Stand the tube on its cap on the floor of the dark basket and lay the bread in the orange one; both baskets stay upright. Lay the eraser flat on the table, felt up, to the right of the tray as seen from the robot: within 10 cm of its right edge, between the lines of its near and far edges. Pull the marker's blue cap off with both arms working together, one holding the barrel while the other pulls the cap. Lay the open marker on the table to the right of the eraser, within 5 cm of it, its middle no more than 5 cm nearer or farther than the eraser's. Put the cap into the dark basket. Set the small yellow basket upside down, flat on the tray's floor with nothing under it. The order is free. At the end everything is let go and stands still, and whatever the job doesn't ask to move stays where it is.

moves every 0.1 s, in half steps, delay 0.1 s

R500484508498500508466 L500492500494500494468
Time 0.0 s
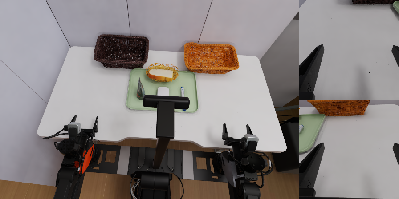C560 R599680325509504600600502491094 L433688337504514599600500496094

R501468516497502516466 L500484502487498489468
R502444540493502528480 L501462512473494475481
R505428562490504539500 L501448522458490464500
R504434584486502541500 L502436548444482457500
R505448596484504539500 L504436572434478451500
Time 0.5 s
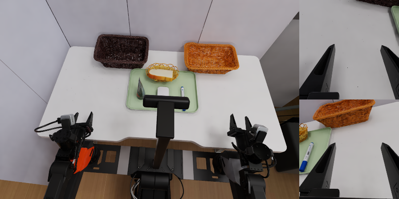C560 R601665337510509599594532488061 L433675342503538592596472508062

R489468607480496539500 L513452599428472461500
R466476614482482537500 L530464623426476470500
R446492615482476535500 L574480627436490495500
R427504614480468535500 L596494625447494513500
R403518605478462535500 L629506608461504526500
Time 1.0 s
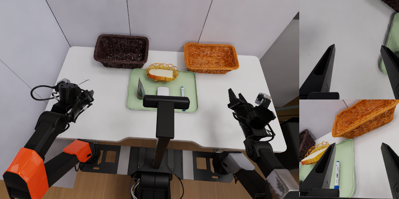C560 R591659359489519598582558498061 L439667360499568573588466533062

R401524601478464533500 L642514587474508533500
R388536590475464531500 L649520559486514533500
R388544584473466529500 L640522535495514530500
R381554570473466525500 L631520514503514528500
R383560564473468525500 L632518502507516524500
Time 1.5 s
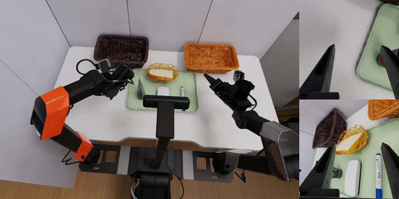C560 R565664378456527586561579507061 L470667372487570570595489529062

R382568550471470523500 L626520488509516522500
R388572542471472519500 L617518480513514519500
R413560526479478513500 L585518482509512514500
R441544519484486507500 L557516485504510510500
R470524509492494502500 L526510493502502504500
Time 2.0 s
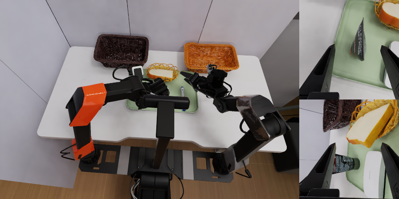C560 R543676386436533569547588502061 L493669369486562578598499518062

R486508505 L510506498
R494502502 L502504500
R494500500
R496500500
R496498500
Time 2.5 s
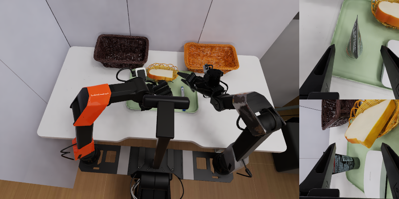C560 R542677387435533568547588502061 L495669368486561578598499518062

R496498500
hold
R496500500
R496500500
R496498500
R496498500
R496498500
R494504500492502508481 L498512506500502500486
R492508500487506515481 L499524512500502500486
R486518499473514525490 L493538518500502502492
R482528497460518534500 L491544522
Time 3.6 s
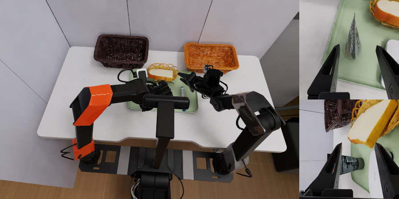C560 R541678387435532569536593490043 L496673370488561579599499516049

R478532497456520538500 L489548523
R478532499454522540500 L489550523
R476534501460520536500 L489544521
R476534505466518532500 L491538518498502500500
R471532515479510519500 L494522510
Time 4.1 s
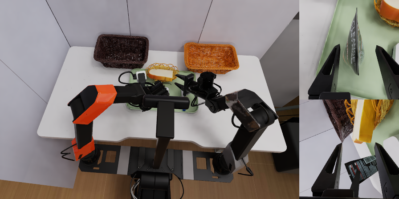C560 R537684387436535569497588453043 L495683376489561579599499515048

R465530526490502506500 L494510504
R465522530 L496502500
R469518530 L496502500
R481512517498500500460 L496502500500500502460
R488508507498500500460 L496500502500500502460
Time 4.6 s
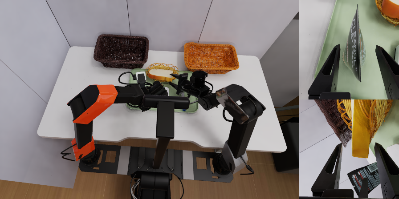C560 R531689393436536568494586449024 L494684376488561579599499515028

R494502500500500500472 L496500500500500500467
R496500500500500500482 L498502500500500500479
R496500500500500500483 L498502500500500500479
R496500500500500500483 L498502500498500500479
R496500500
R496500500
R496500500
R496500500
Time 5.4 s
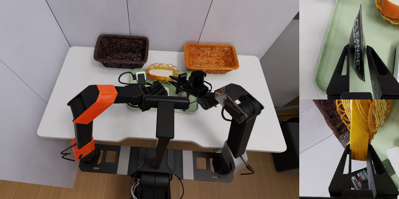C560 R531689393437536568494586449018 L494684376488561579599499515022

hold
hold
hold
R502484500 L498484504
R504468498 L496466510500502500490
R514430495 L495424522502506500490
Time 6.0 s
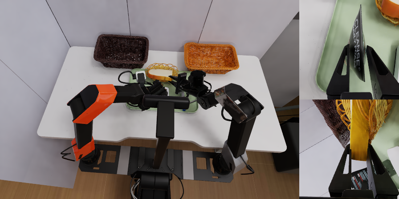C560 R531688393437538568495585448018 L494684376488563577599502514022

R524396497 L496384532506506496490
R553388511502502500490 L492370550508508492490
R577398522500502496490 L489380563508510492490
R604426535496504492490 L478412585506512492490
R614442540494504490490 L473436601506516494490
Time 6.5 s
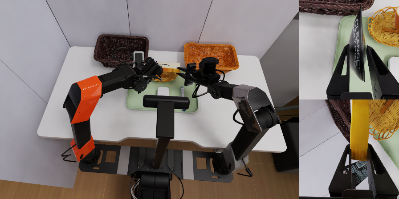C560 R543670395438544565499582443018 L492661388498564577600502501022

R622452546491506488490 L464458620506514496490
R620456546489506489490 L464470628506516496490
R618462548489506489490 L464482634506516496490
R619468550487506489490 L464486634506516498490
R613480553487506489490 L472510622504514500490
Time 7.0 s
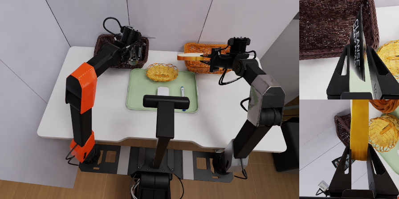C560 R572660405445556562506577436018 L483655417514563577598500482022

R607490555490504490490 L477536609504510500490
R587528558490504492490 L490578587
R571560565490504492490 L497606570
R549598564488502495490 L502614548
R535616566490502496490 L504606538
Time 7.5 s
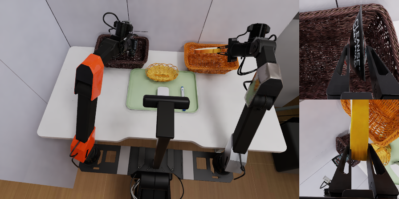C560 R591667419451564559510572431018 L481676437518562576597500478022

R525608551492502496490 L499570522
R516590537492500498490 L498538510
R507558520 L498512502
R503538514 L498506500
R500518504 L498504500
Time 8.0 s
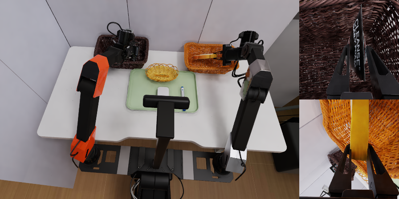C560 R594683426452567557510568428018 L482682440518560578598500478022

R500506500 L498504500
L498504500
L498504500
L498504500
L498504500
L498504500
L498504500
L498504500
L498504500
L498504500
hold
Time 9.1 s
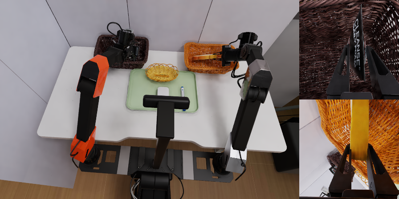C560 R594684426452567557511569428018 L482682440518560578597500478022

L500504500
R502500500500502500540 L498504500498500500530
R502500500500502500540 L500504500498500500530
R500498500500500500540 L500502500500500500524
R498494502502500500523 L502494502502500498505
R498496502502500500509 L502490502
R498496500 L502488502
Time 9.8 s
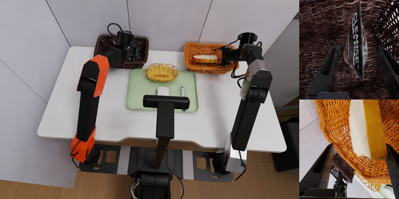C560 R594685426453568557510568427068 L481684439517562576598500478051

R498494500 L502486502
R498494500 L502486502
R498494502 L502488502
R498494502 L502488502
R498494500 L502486502
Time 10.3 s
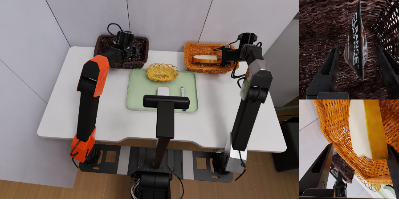C560 R594685426453568557510568427068 L481684439517562576598500478051

R498494502 L500474496
R498494502 L500460490
R504486494 L497426472
R509478488 L496392460506500498500
R517466477 L511398441506498498537
R525458473 L530420426506496496537
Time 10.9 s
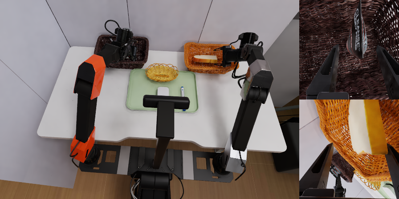C560 R595683424453568556511567427068 L479673432515564575598501480065

R528428455 L554470407498496496523
R529404439 L561502401492496498505
R507402434514496503520 L569518397490496500500
R483414435522494505520 L569518397490494500500
R437446433528488509511 L569518397490494500500
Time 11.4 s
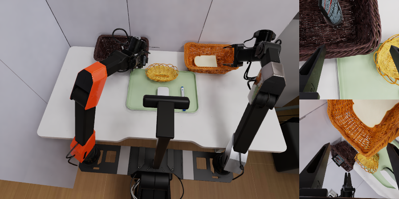C560 R599668411451565559510571430087 L493675409510570571599500486088

R405462435537484510500 L569518401490496500500
R380474430541480512500 L569522401490496500500
R378476428543480512500 L569524401490494500500
R380478428543480512500 L571526402490496500500
R380482430543480514500 L573526404490496500500
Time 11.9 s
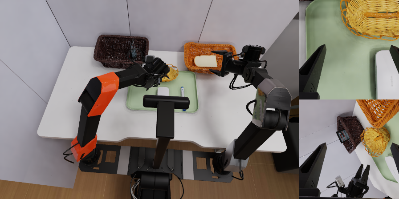C560 R573663398437538568510590458088 L509683384505577563600500493088

R383486432541480514500 L570526408490496500500
R385490434539480512500 L568526413490496500500
R389492439537482512500 L551518437494496500500
R393496441535482512500 L538512460
R420502458524486509500 L521502483
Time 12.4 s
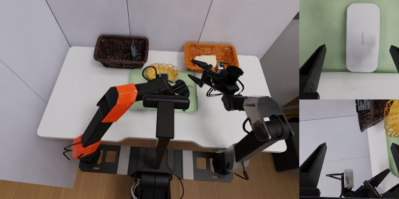C560 R546659384425506566503600494088 L521689365501582558600501497088

R447512473512490505500 L510496494
R475510489504494502500 L506492498
R488506497 L506490498
R496500500 L506490500
L506490500
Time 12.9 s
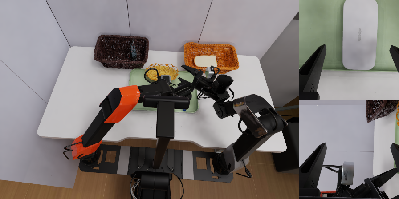C560 R540660380423501563501600500088 L521690365500582557600502497088

L506490500
L506490500
L506490500
L506490500
L506490500
L506492498
L506492498
L504492498
L504492500
L504494500
L504494500
L504492500
L504492500
L504492500
L504494500
L504494500
L504510504500502496500
L506528506
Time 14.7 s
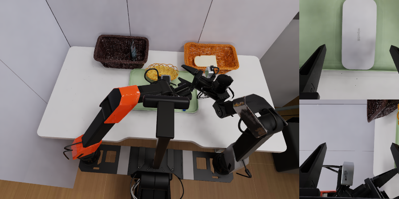C560 R540660380422500563501600500088 L523690365502581558600500497088

L504554506500504500500
L502570510
L498564506
L498550502
L502524498500500498460
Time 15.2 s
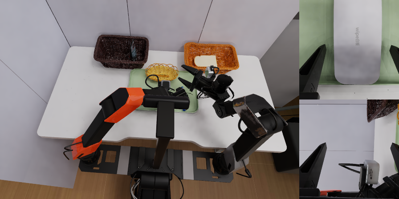C560 R540660380422500563501600500088 L523703366503581558600500495088

L502506500500500498460
L502498500500500498460
L502496500500500498460
L502496500500500498460
L504496500500500498460
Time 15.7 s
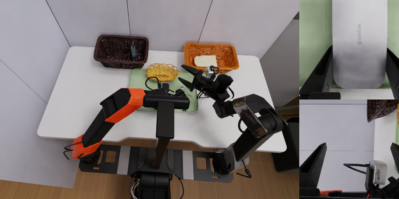C560 R540660380422500563501600500088 L523705366502581558600501495061

L504480500
L504462500
L506428504500500490490
L508400508501500482490
L511400517502500456490
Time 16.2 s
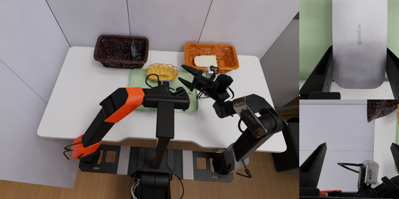C560 R540660380422500563501600500088 L523696366504582557600499494061

L511416525499500436490
L499428528499498430490
L497428526500498428490
L497430524500498426490
L497432526498498426490
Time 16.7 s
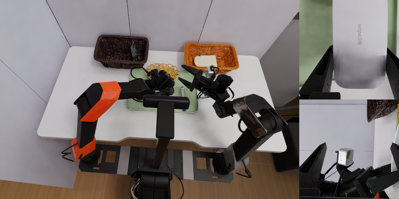C560 R540660380422500563501600500088 L526682372549569554583445495061

L495434526498498428490
L495436526499498430490
L497438524499498430490
L499440526499498430490
L499448524499498434490
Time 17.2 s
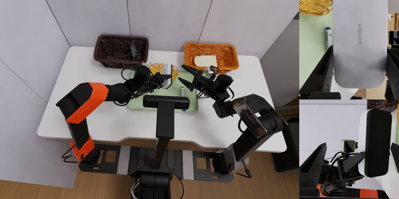C560 R540660380422500563501600500088 L527667378580529552534406498061

L499454524499498438490
L499474516498500456490
L501486512501502472490
L500492506501502486490
L500496504
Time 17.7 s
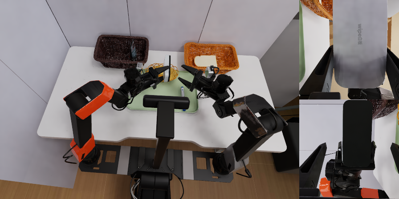C560 R540660380422500563501600500088 L527660382585500552500400499061

L500496502
L500490500
L500490500
L500490500
L500488500
L500490500
L500490500
L500490498
L500490500
L500490500
L500490500
R490502506 L500490500
R481504513 L500490500
R457506530500500502500 L500492500
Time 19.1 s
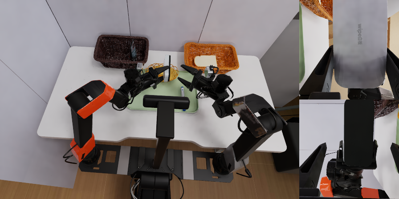C560 R538660381422500562500600500088 L527660382585500552500400500061

R440510545 L500494500
R434514549 L500496500
R442514547496500500500
R458512536
R469508526
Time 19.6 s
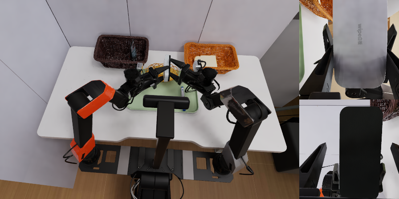C560 R525660391422499562499600500088 L527660382585500552500400500061

R485506513498502500460
R494504506498500500460
R500504502500500500460
R502502502500502500460
R502504502500502498460
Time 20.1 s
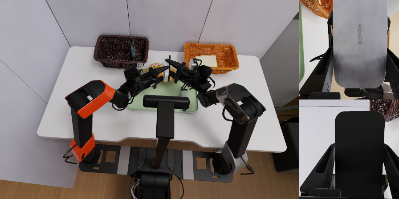C560 R523661393422499563499600500060 L527660382585500552500400500061

R502504502500500498460
L500496498500500500522
R502502502 L500496498500500500522
L500498500500500500518
L500506500
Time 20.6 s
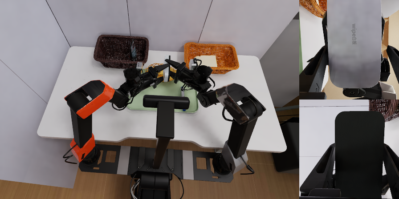C560 R523661393422500563499600499060 L527659382585499552499400499081

L500508500
L500508498
L502508498
R518500497 L486508491
R532498494 L469508485
R567504487500502496490 L439508471500498504500
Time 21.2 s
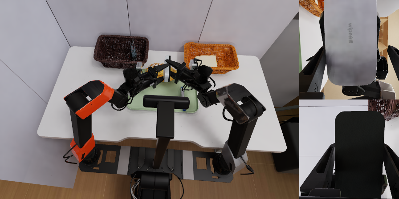C560 R525662392422501562500600498060 L525659381586499552499400499081

R591502482500502492490 L416506462502498506500
R597512481499504470490 L441514479515496523500
R587518480500502450490 L474524505528494539500
R579514478499500442490 L505536526532494548500
R575510482499500440490 L520542535533494554500
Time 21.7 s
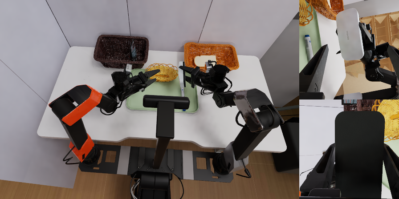C560 R545670388426528561533594496060 L514663379583509555523405480081

R573512482499502440490 L524544535533498556500
R575518484497502438490 L522546531531502557500
R573522484497502438490 L514546531531502559500
R573524484497502438490 L511546527529504561500
R571526485497500438490 L509544524527508559500
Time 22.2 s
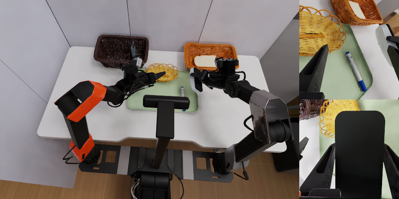C560 R566679384458568560583556495060 L518672388572532562567444451081

R571528485497500438490 L507542522527512559500
R571528485497502438490 L503542518525514561500
R569532483495502438490 L501542516525516561500
R553546485495500448490 L499538512523518561500
R541564488496498460490 L497538512521518561500
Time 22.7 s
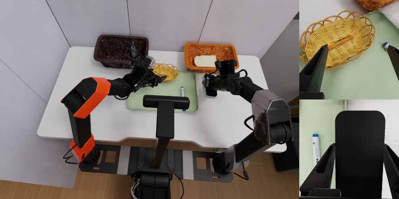C560 R582685381496581559599510493060 L518678393560548564575494435081

R521592489495498478490 L494534508519522561500
R508604492496500492490 L492534506519524561500
R502582492 L490530504517526559500
R500554492 L490530502515528559500
R500524498 L486526503513528559500
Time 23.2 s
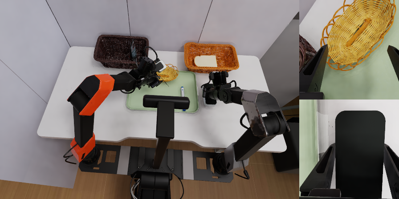C560 R585704379504582557600500494060 L515683395544563564549543424082

R500508500 L486526499513530559500
L484524497511532560500
L484522497509534560500
L482518497507534558500
L480518495505534558500
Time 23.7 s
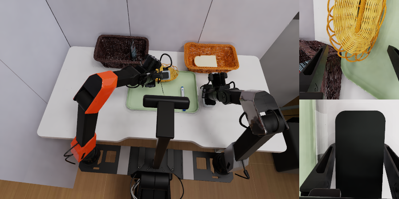C560 R585704380504582557600500494060 L510686395526574562497565424082

L480516493503536558464
L480514491503538558464
L478512491501538556477
L478512491501536554495
L486510495500526538500
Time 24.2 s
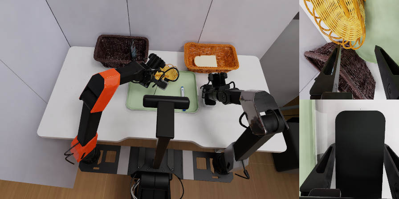C560 R585704379504582557600500494060 L504687394508580560442553437046

L492510492497516526500
L494510494499508514500
L498510496498502506500
L498508496
L498508496
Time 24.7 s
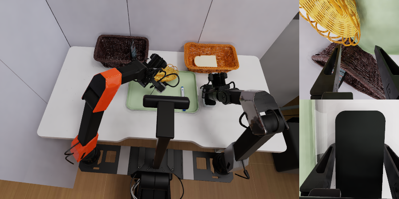C560 R585704380504582557600500494060 L504687394505580559434547442045

L498510496
L498510496
L498510496
L498510496
L498510496
L498510496
L498508496
L498506496
L498506496
L498506496
L500504498
L500504498
L498506496
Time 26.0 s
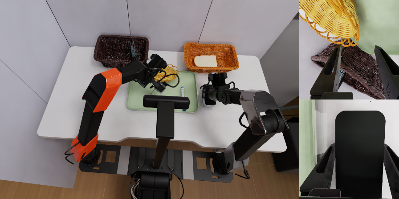C560 R585704380504582557600500494060 L504688394504581559433546442045

L498506496
L498506498
L498504498
L498504496
L498504496
R500500500500500500519 L502522506500502502500
R500500500500500500519 L505540516500504502500
R500500500500500500516 L501558524498504504500
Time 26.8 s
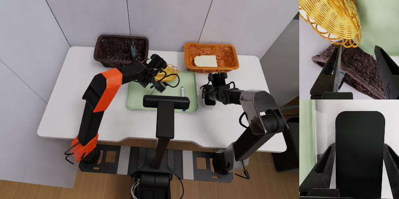C560 R585704380504582557600500494076 L505689395506579560433548444045

L497568530496502504500
L497562530496502504500
L497554524496500504500
L497534512496500504460
L496520502496500502460
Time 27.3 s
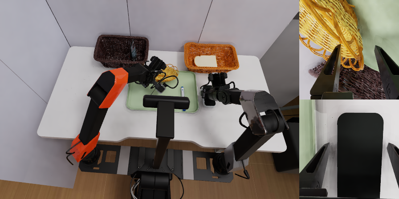C560 R585704380504582557600500494078 L505700402505580560431546444031

L496510498498500502470
L496506498498500502490
L496508498498500502492
L496506498498500502492
L496506498498500502492
L496508498
L496508498
R500484496 L496508498
R500466492 L496508498
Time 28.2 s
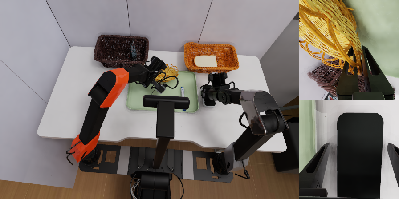C560 R585704379504583556600499494078 L506700402506580560431547444009

R498440492 L496492490
R496420492506500504500 L493476484
R490414492511496511516 L497444472498498498492
R486416493513492517516 L506412466500498492493
R482420495519488525509 L531424480499490470493
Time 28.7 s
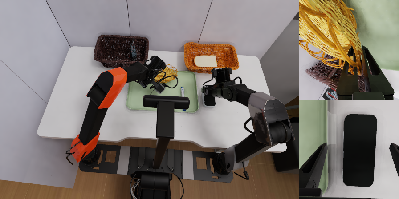C560 R583690377497581558600505498093 L505693397505582557432544442009

R482422497521486529500 L548454500495482448493
R482422495524486531500 L555488509491480440493
R480424497524486531500 L555500513489480440493
R480424497526484531500 L551498514485482441493
R480426495524484531500 L551492512483482439493
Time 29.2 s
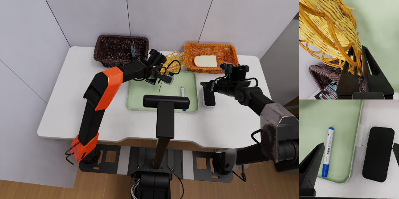C560 R576673376467566568594531515094 L520686399538575554473565429008

R482428495522484531500 L547486510481484437493
R480430495522486531500 L546484506481488437493
R482430495522486533500 L540476502477492439493
R480432493522484531500 L538470498475496439493
R482436497521486529500 L532464494473498441493
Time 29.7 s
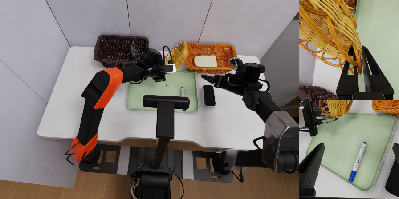C560 R570656375441540570578551536094 L533680400571553546516551415008

R480438497519486529500 L527462489471502441493
R476452503515488525500 L519458479467510444493
R472464509513490519500 L513456473465514446493
R467484520509494512500 L502454466466518450493
R461502530502496506500 L498454456466524452493
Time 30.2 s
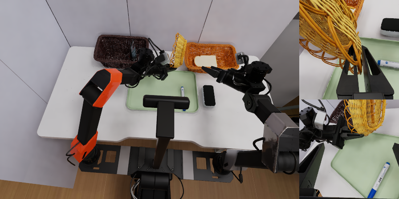C560 R562644377429517568563558551094 L539666392596517522522506403008

R458512536 L485458447464530460493
R458516540 L477462439466536466493
R462512536 L478474453475528477493
R468510532 L483486471485516487493
R481506519 L491498486492508494493
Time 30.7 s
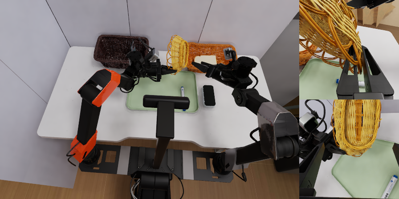C560 R554647384429518568563559551094 L536658381600497498498481402008

R492502508 L496504496
L498506500
L498506502
L498506502
L498506502
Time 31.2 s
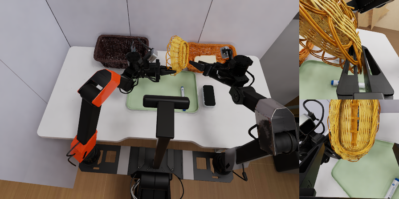C560 R553647385428518568563559551094 L535657380600496497496480402008

L498506500
L498506500
L500506500
L500504502
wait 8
R490502508
R483504519498502500500
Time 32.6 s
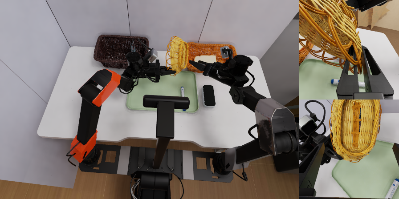C560 R553647386429517568563559551094 L535658380600496497496480402008

R464508538496502500500
R449512553494502500500
R452518548
R464520538
R475518527
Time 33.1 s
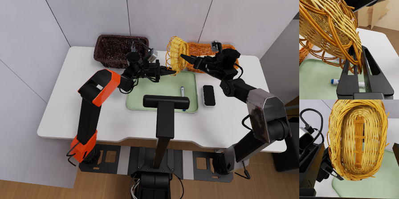C560 R544648395430518569563560548094 L535658380600496497496480402008

R477512523
R487508513498500500460
R494506506500500500460
R500504502500502498460
R502502502500502498460
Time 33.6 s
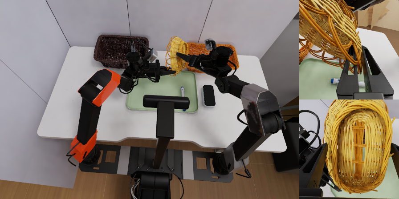C560 R541649398430519568563561548084 L535658381600496497496479402008

R502502500500500500460
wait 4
L500500500500500500527
L500500500500500500527
L500500500500500500520
hold
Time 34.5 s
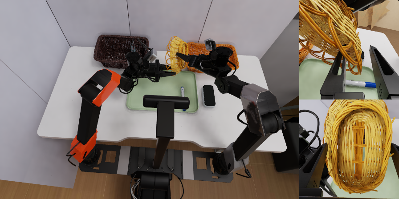C560 R541649398430519569563561548084 L535658381600496497496479402034

hold
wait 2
L484502499
L468502500
L432502501
L402500503498496500500
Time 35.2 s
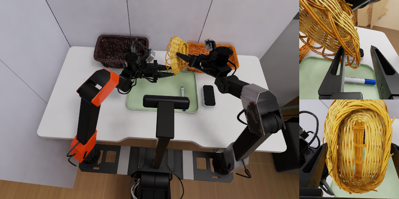C560 R541649398430519569563561548084 L529659380600496496495480402034

R496508494496500492490 L388498501488486505500
R489516489493500484490 L390496495478480509500
R475530475486496469490 L395488483467470514500
R460540462482492455490 L397482479459462516500
R454544452477490449490 L399476473457458516500
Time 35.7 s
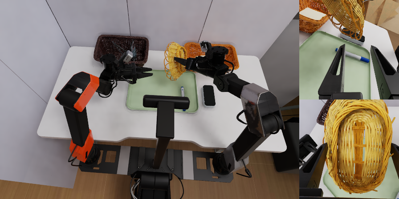C560 R538657394436540565575550543084 L503661380598508516518457412034

R450548450477490447490 L399474473459458516500
R450558450475490443490 L405476473461460516500
R448562451473488441490 L411478476463462514500
R446564453473488443490 L435476481474472509500
R446568455473490443490 L457480488484482507500
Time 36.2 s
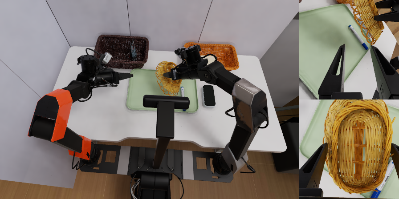C560 R528670382462578549589518541084 L482660375586532539550435443034

R449582476478492455490 L480488495494492502500
R450594500484494467490 L492494500
R465604524489498481490
R472604533494498492490
R485576523
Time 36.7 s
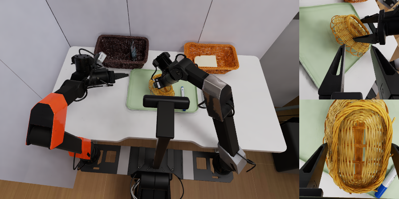C560 R519691383481590539590500544084 L479658375585534541553434447034

R498550506
R500520500500500498514
R498502498500498500511
R498498498500498500509
hold
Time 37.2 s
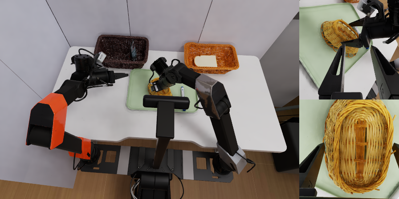C560 R519696383482591538590499544093 L479658375584534541553434447034

R498496498
R498496498
R498498500
R500484494
R503468486
R519444475502504502500
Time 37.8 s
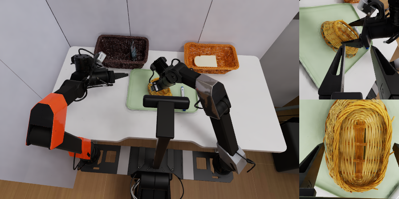C560 R519694383483591537590499544093 L479658375584534541553434447034

R532424466504510502500
R571450469508528504500
R599488473510544506500
R619512474510550502500
R621514476510548502500
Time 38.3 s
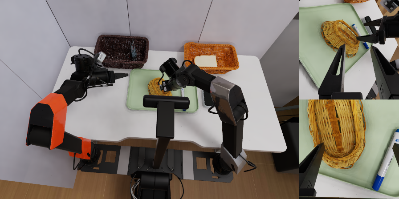C560 R537689377493589545599499517093 L479658375584534541553434447034

R585506482508534504460
R557500487506522502460
R524494495504510502463
R510496496502504500482
R502496498502502500493
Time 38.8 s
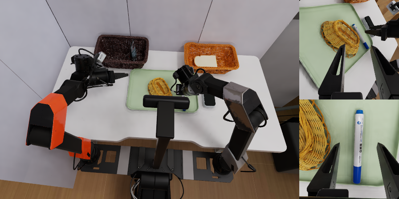C560 R550691374501587549600499499044 L479658375584534541553434447034

hold
hold
hold
R502514506
R502530510
R505558514
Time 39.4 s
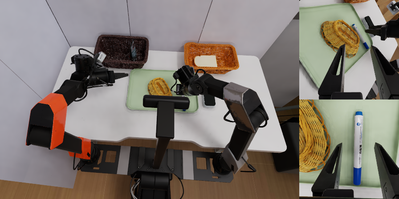C560 R550692375501586551600500498043 L479658375584534541553434447034

R505578516
R506574508
R504558500494500498500
R502532498496500498460
R500514500498500498460
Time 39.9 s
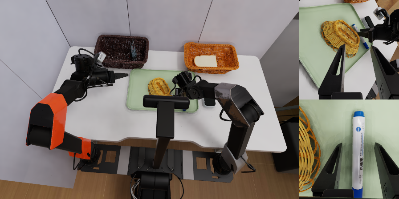C560 R551705378501586550600500498029 L479658375584534541553434447034

R500506500500500500473
R500504500500500500486
R500504500498500500486
R500504498498498500486
R500484500 L516502497496496498500
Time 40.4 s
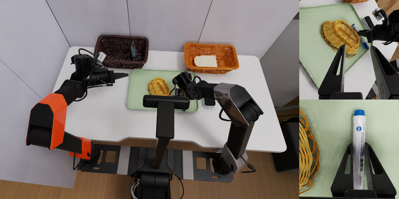C560 R551705378501586551600500498015 L479658375584534541553434447034

R500466500 L532502492490494496500
R490432510501500514490 L573504482480492491500
R479404517503502528490 L601510477471488485500
R468398534506504550490 L623512470467490484500
R454406542507504566490 L627520470463488484500
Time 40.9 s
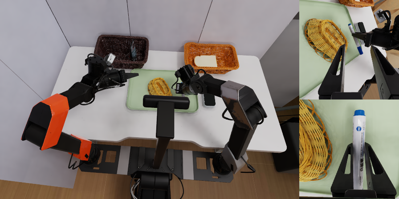C560 R546691380485586549598518498015 L496658373582534546550419469034

R456414548508506572490 L627520474465488486500
R454416546506504572490 L623518476467488486500
R458418544505504568490 L593516481476494491500
R458422544507504566490 L563516487484498497500
R470444532506502548490 L532510496492498498500
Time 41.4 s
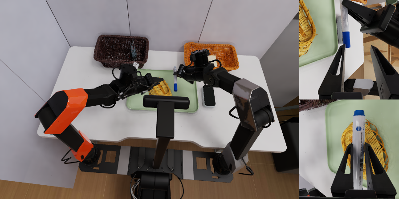C560 R534671391440559554568573495015 L520660368582536546542409496034

R483468519503502530490 L514506497
R492488508501500514490 L504506500
R498498504 L504504500
L504504500
L502504500
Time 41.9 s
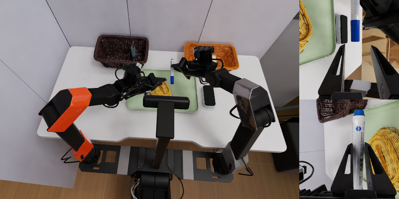C560 R532666393433550555558582496015 L521661368582536545542409497034

L502504498
L502504498
L502504500
L502502500
L502504500
L504504498
L504504498
L502504498
L502504498
L514510505
L529514513
L549526524
L566536531
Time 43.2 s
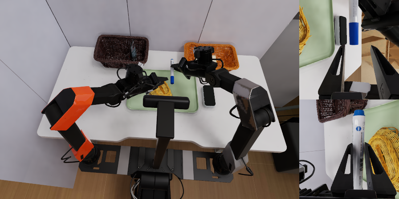C560 R532666393433550555558582496015 L527662371582535546541409496034

L557538527
L543534520
L522522509498500502466
L512508501500500502466
L506504498500500502481
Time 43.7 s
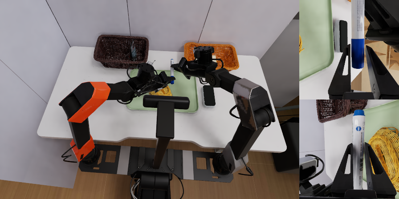C560 R532666393433550555558582496015 L533667374581536545542409497016

L506500498500500500485
L506500498500500500485
L506500498500500500485
R501500512 L503500486
R501500524 L503500474
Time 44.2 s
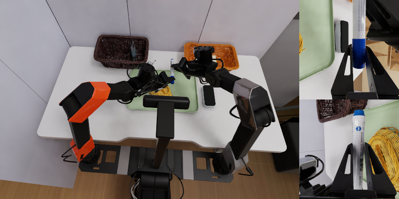C560 R531666393432550554558582497015 L533667374580537546543410498016

R504500532 L504500464
R510502542 L506502454500506500490
R516504539500510498490 L510502453500512500490
R522504539502514498490 L514502455498516500490
R507502512 L505500484
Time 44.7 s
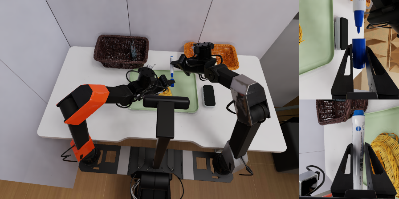C560 R533667399433551555558581496015 L534666368582536545542409497016

hold
hold
hold
hold
hold
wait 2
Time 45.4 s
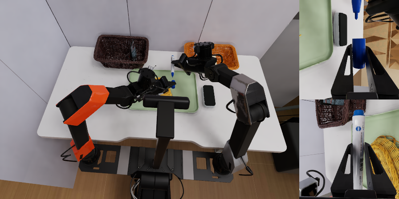C560 R532667399433550555558582495015 L534667368582536545542409497016

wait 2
R514502497500500494490 L486498505502498506490
R530504493499500486490 L470496509503498514490
R569508483499500470490 L435486523505496528490
R603506477500502458490 L408472537510496538490
R623506474500504454490 L388462544510494544490
R625504470498502452490 L384460546510492546490
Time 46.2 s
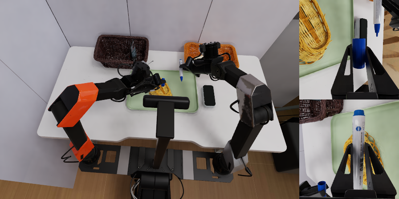C560 R552671394452570552581559496015 L513666375564559548570429494016

R625514468498502452490 L386466550512492545490
R621520468498502454490 L388472554510494544490
R616534462498504456490 L397484563508494542490
R614546460496504458490 L403492573508492538490
R610556457496502460490 L414508586506492534490
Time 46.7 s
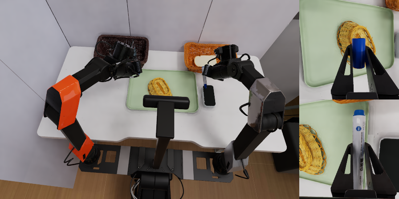C560 R578678386480584551596526495015 L489661387540572556590457491016

R610560459498502462490 L416516594504494532490
R594570461498502468490 L421522602503494528490
R582578464497504472490 L423526606503494528490
R547590476497502484490 L425530606503494528490
R521600485498502494490 L425530606501494526490
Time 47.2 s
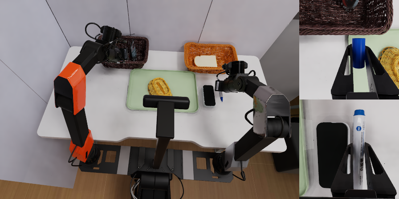C560 R598696379502586551600501494015 L469664410519576562598482492016

R508578492 L429536604501494526490
R506556490494500498490 L433542605501494524490
R506524498498500498514 L456570592499498516490
R506508498498500498514 L474594585498498510490
R506504498498502498511 L492616572496498506490
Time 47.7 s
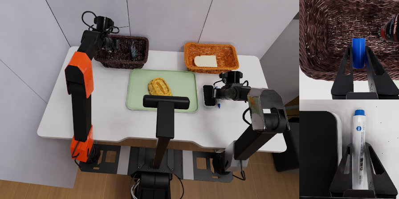C560 R598706379502586551600501494026 L456673433505576565600498494016

R506504500 L499626566
R504490496 L501624558
R504474492 L503616554
R503436486 L502586538
R503404482 L501560526
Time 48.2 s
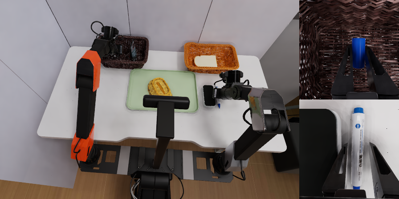C560 R598703377503588548600500494028 L456698446503578563600500495016

R503384480 L501526514500500500514
R501382480506500498500 L498506508502500500513
R501410484 L498500502500500500510
R502438490 L500502500
R502472494 L500490494
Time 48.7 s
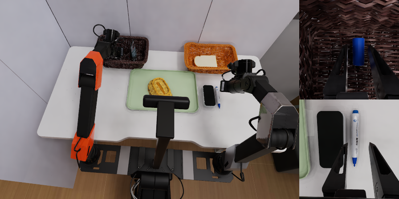C560 R598680373503587550600500493028 L456701448503578563600500495027

R502490496 L499476488
R502498498 L498442468
L498414454
L497390442
R504500498 L497380440
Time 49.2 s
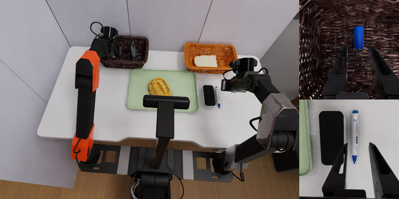C560 R598679373503587550600500493028 L454686438503579561600500495027

L499386440
L501390446506500500500
L502418460
L503444474
L501474488
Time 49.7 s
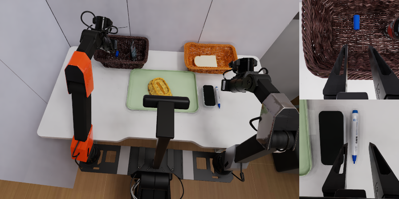C560 R598680373503587550600500493028 L453668428503578563600500495027

L502492496
hold
hold
hold
hold
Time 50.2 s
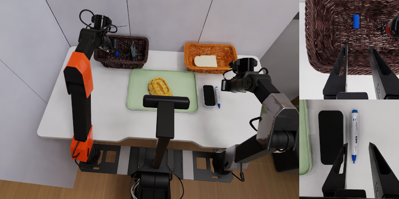C560 R598679372503587550600500494028 L453667428503577563600500495027

hold
hold
hold
hold
hold
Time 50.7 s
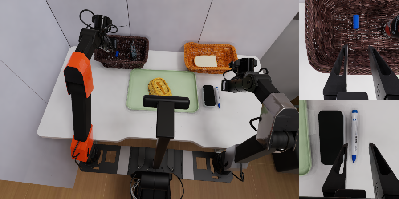C560 R598679372503587550600500494028 L454667428503577563600500495027

hold
hold
hold
hold
hold
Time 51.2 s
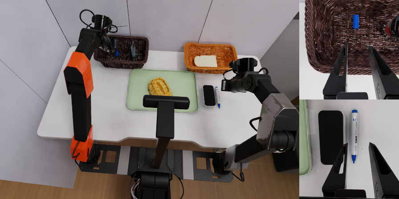C560 R599679372503587550600500494028 L454667428503577563600500495027

done
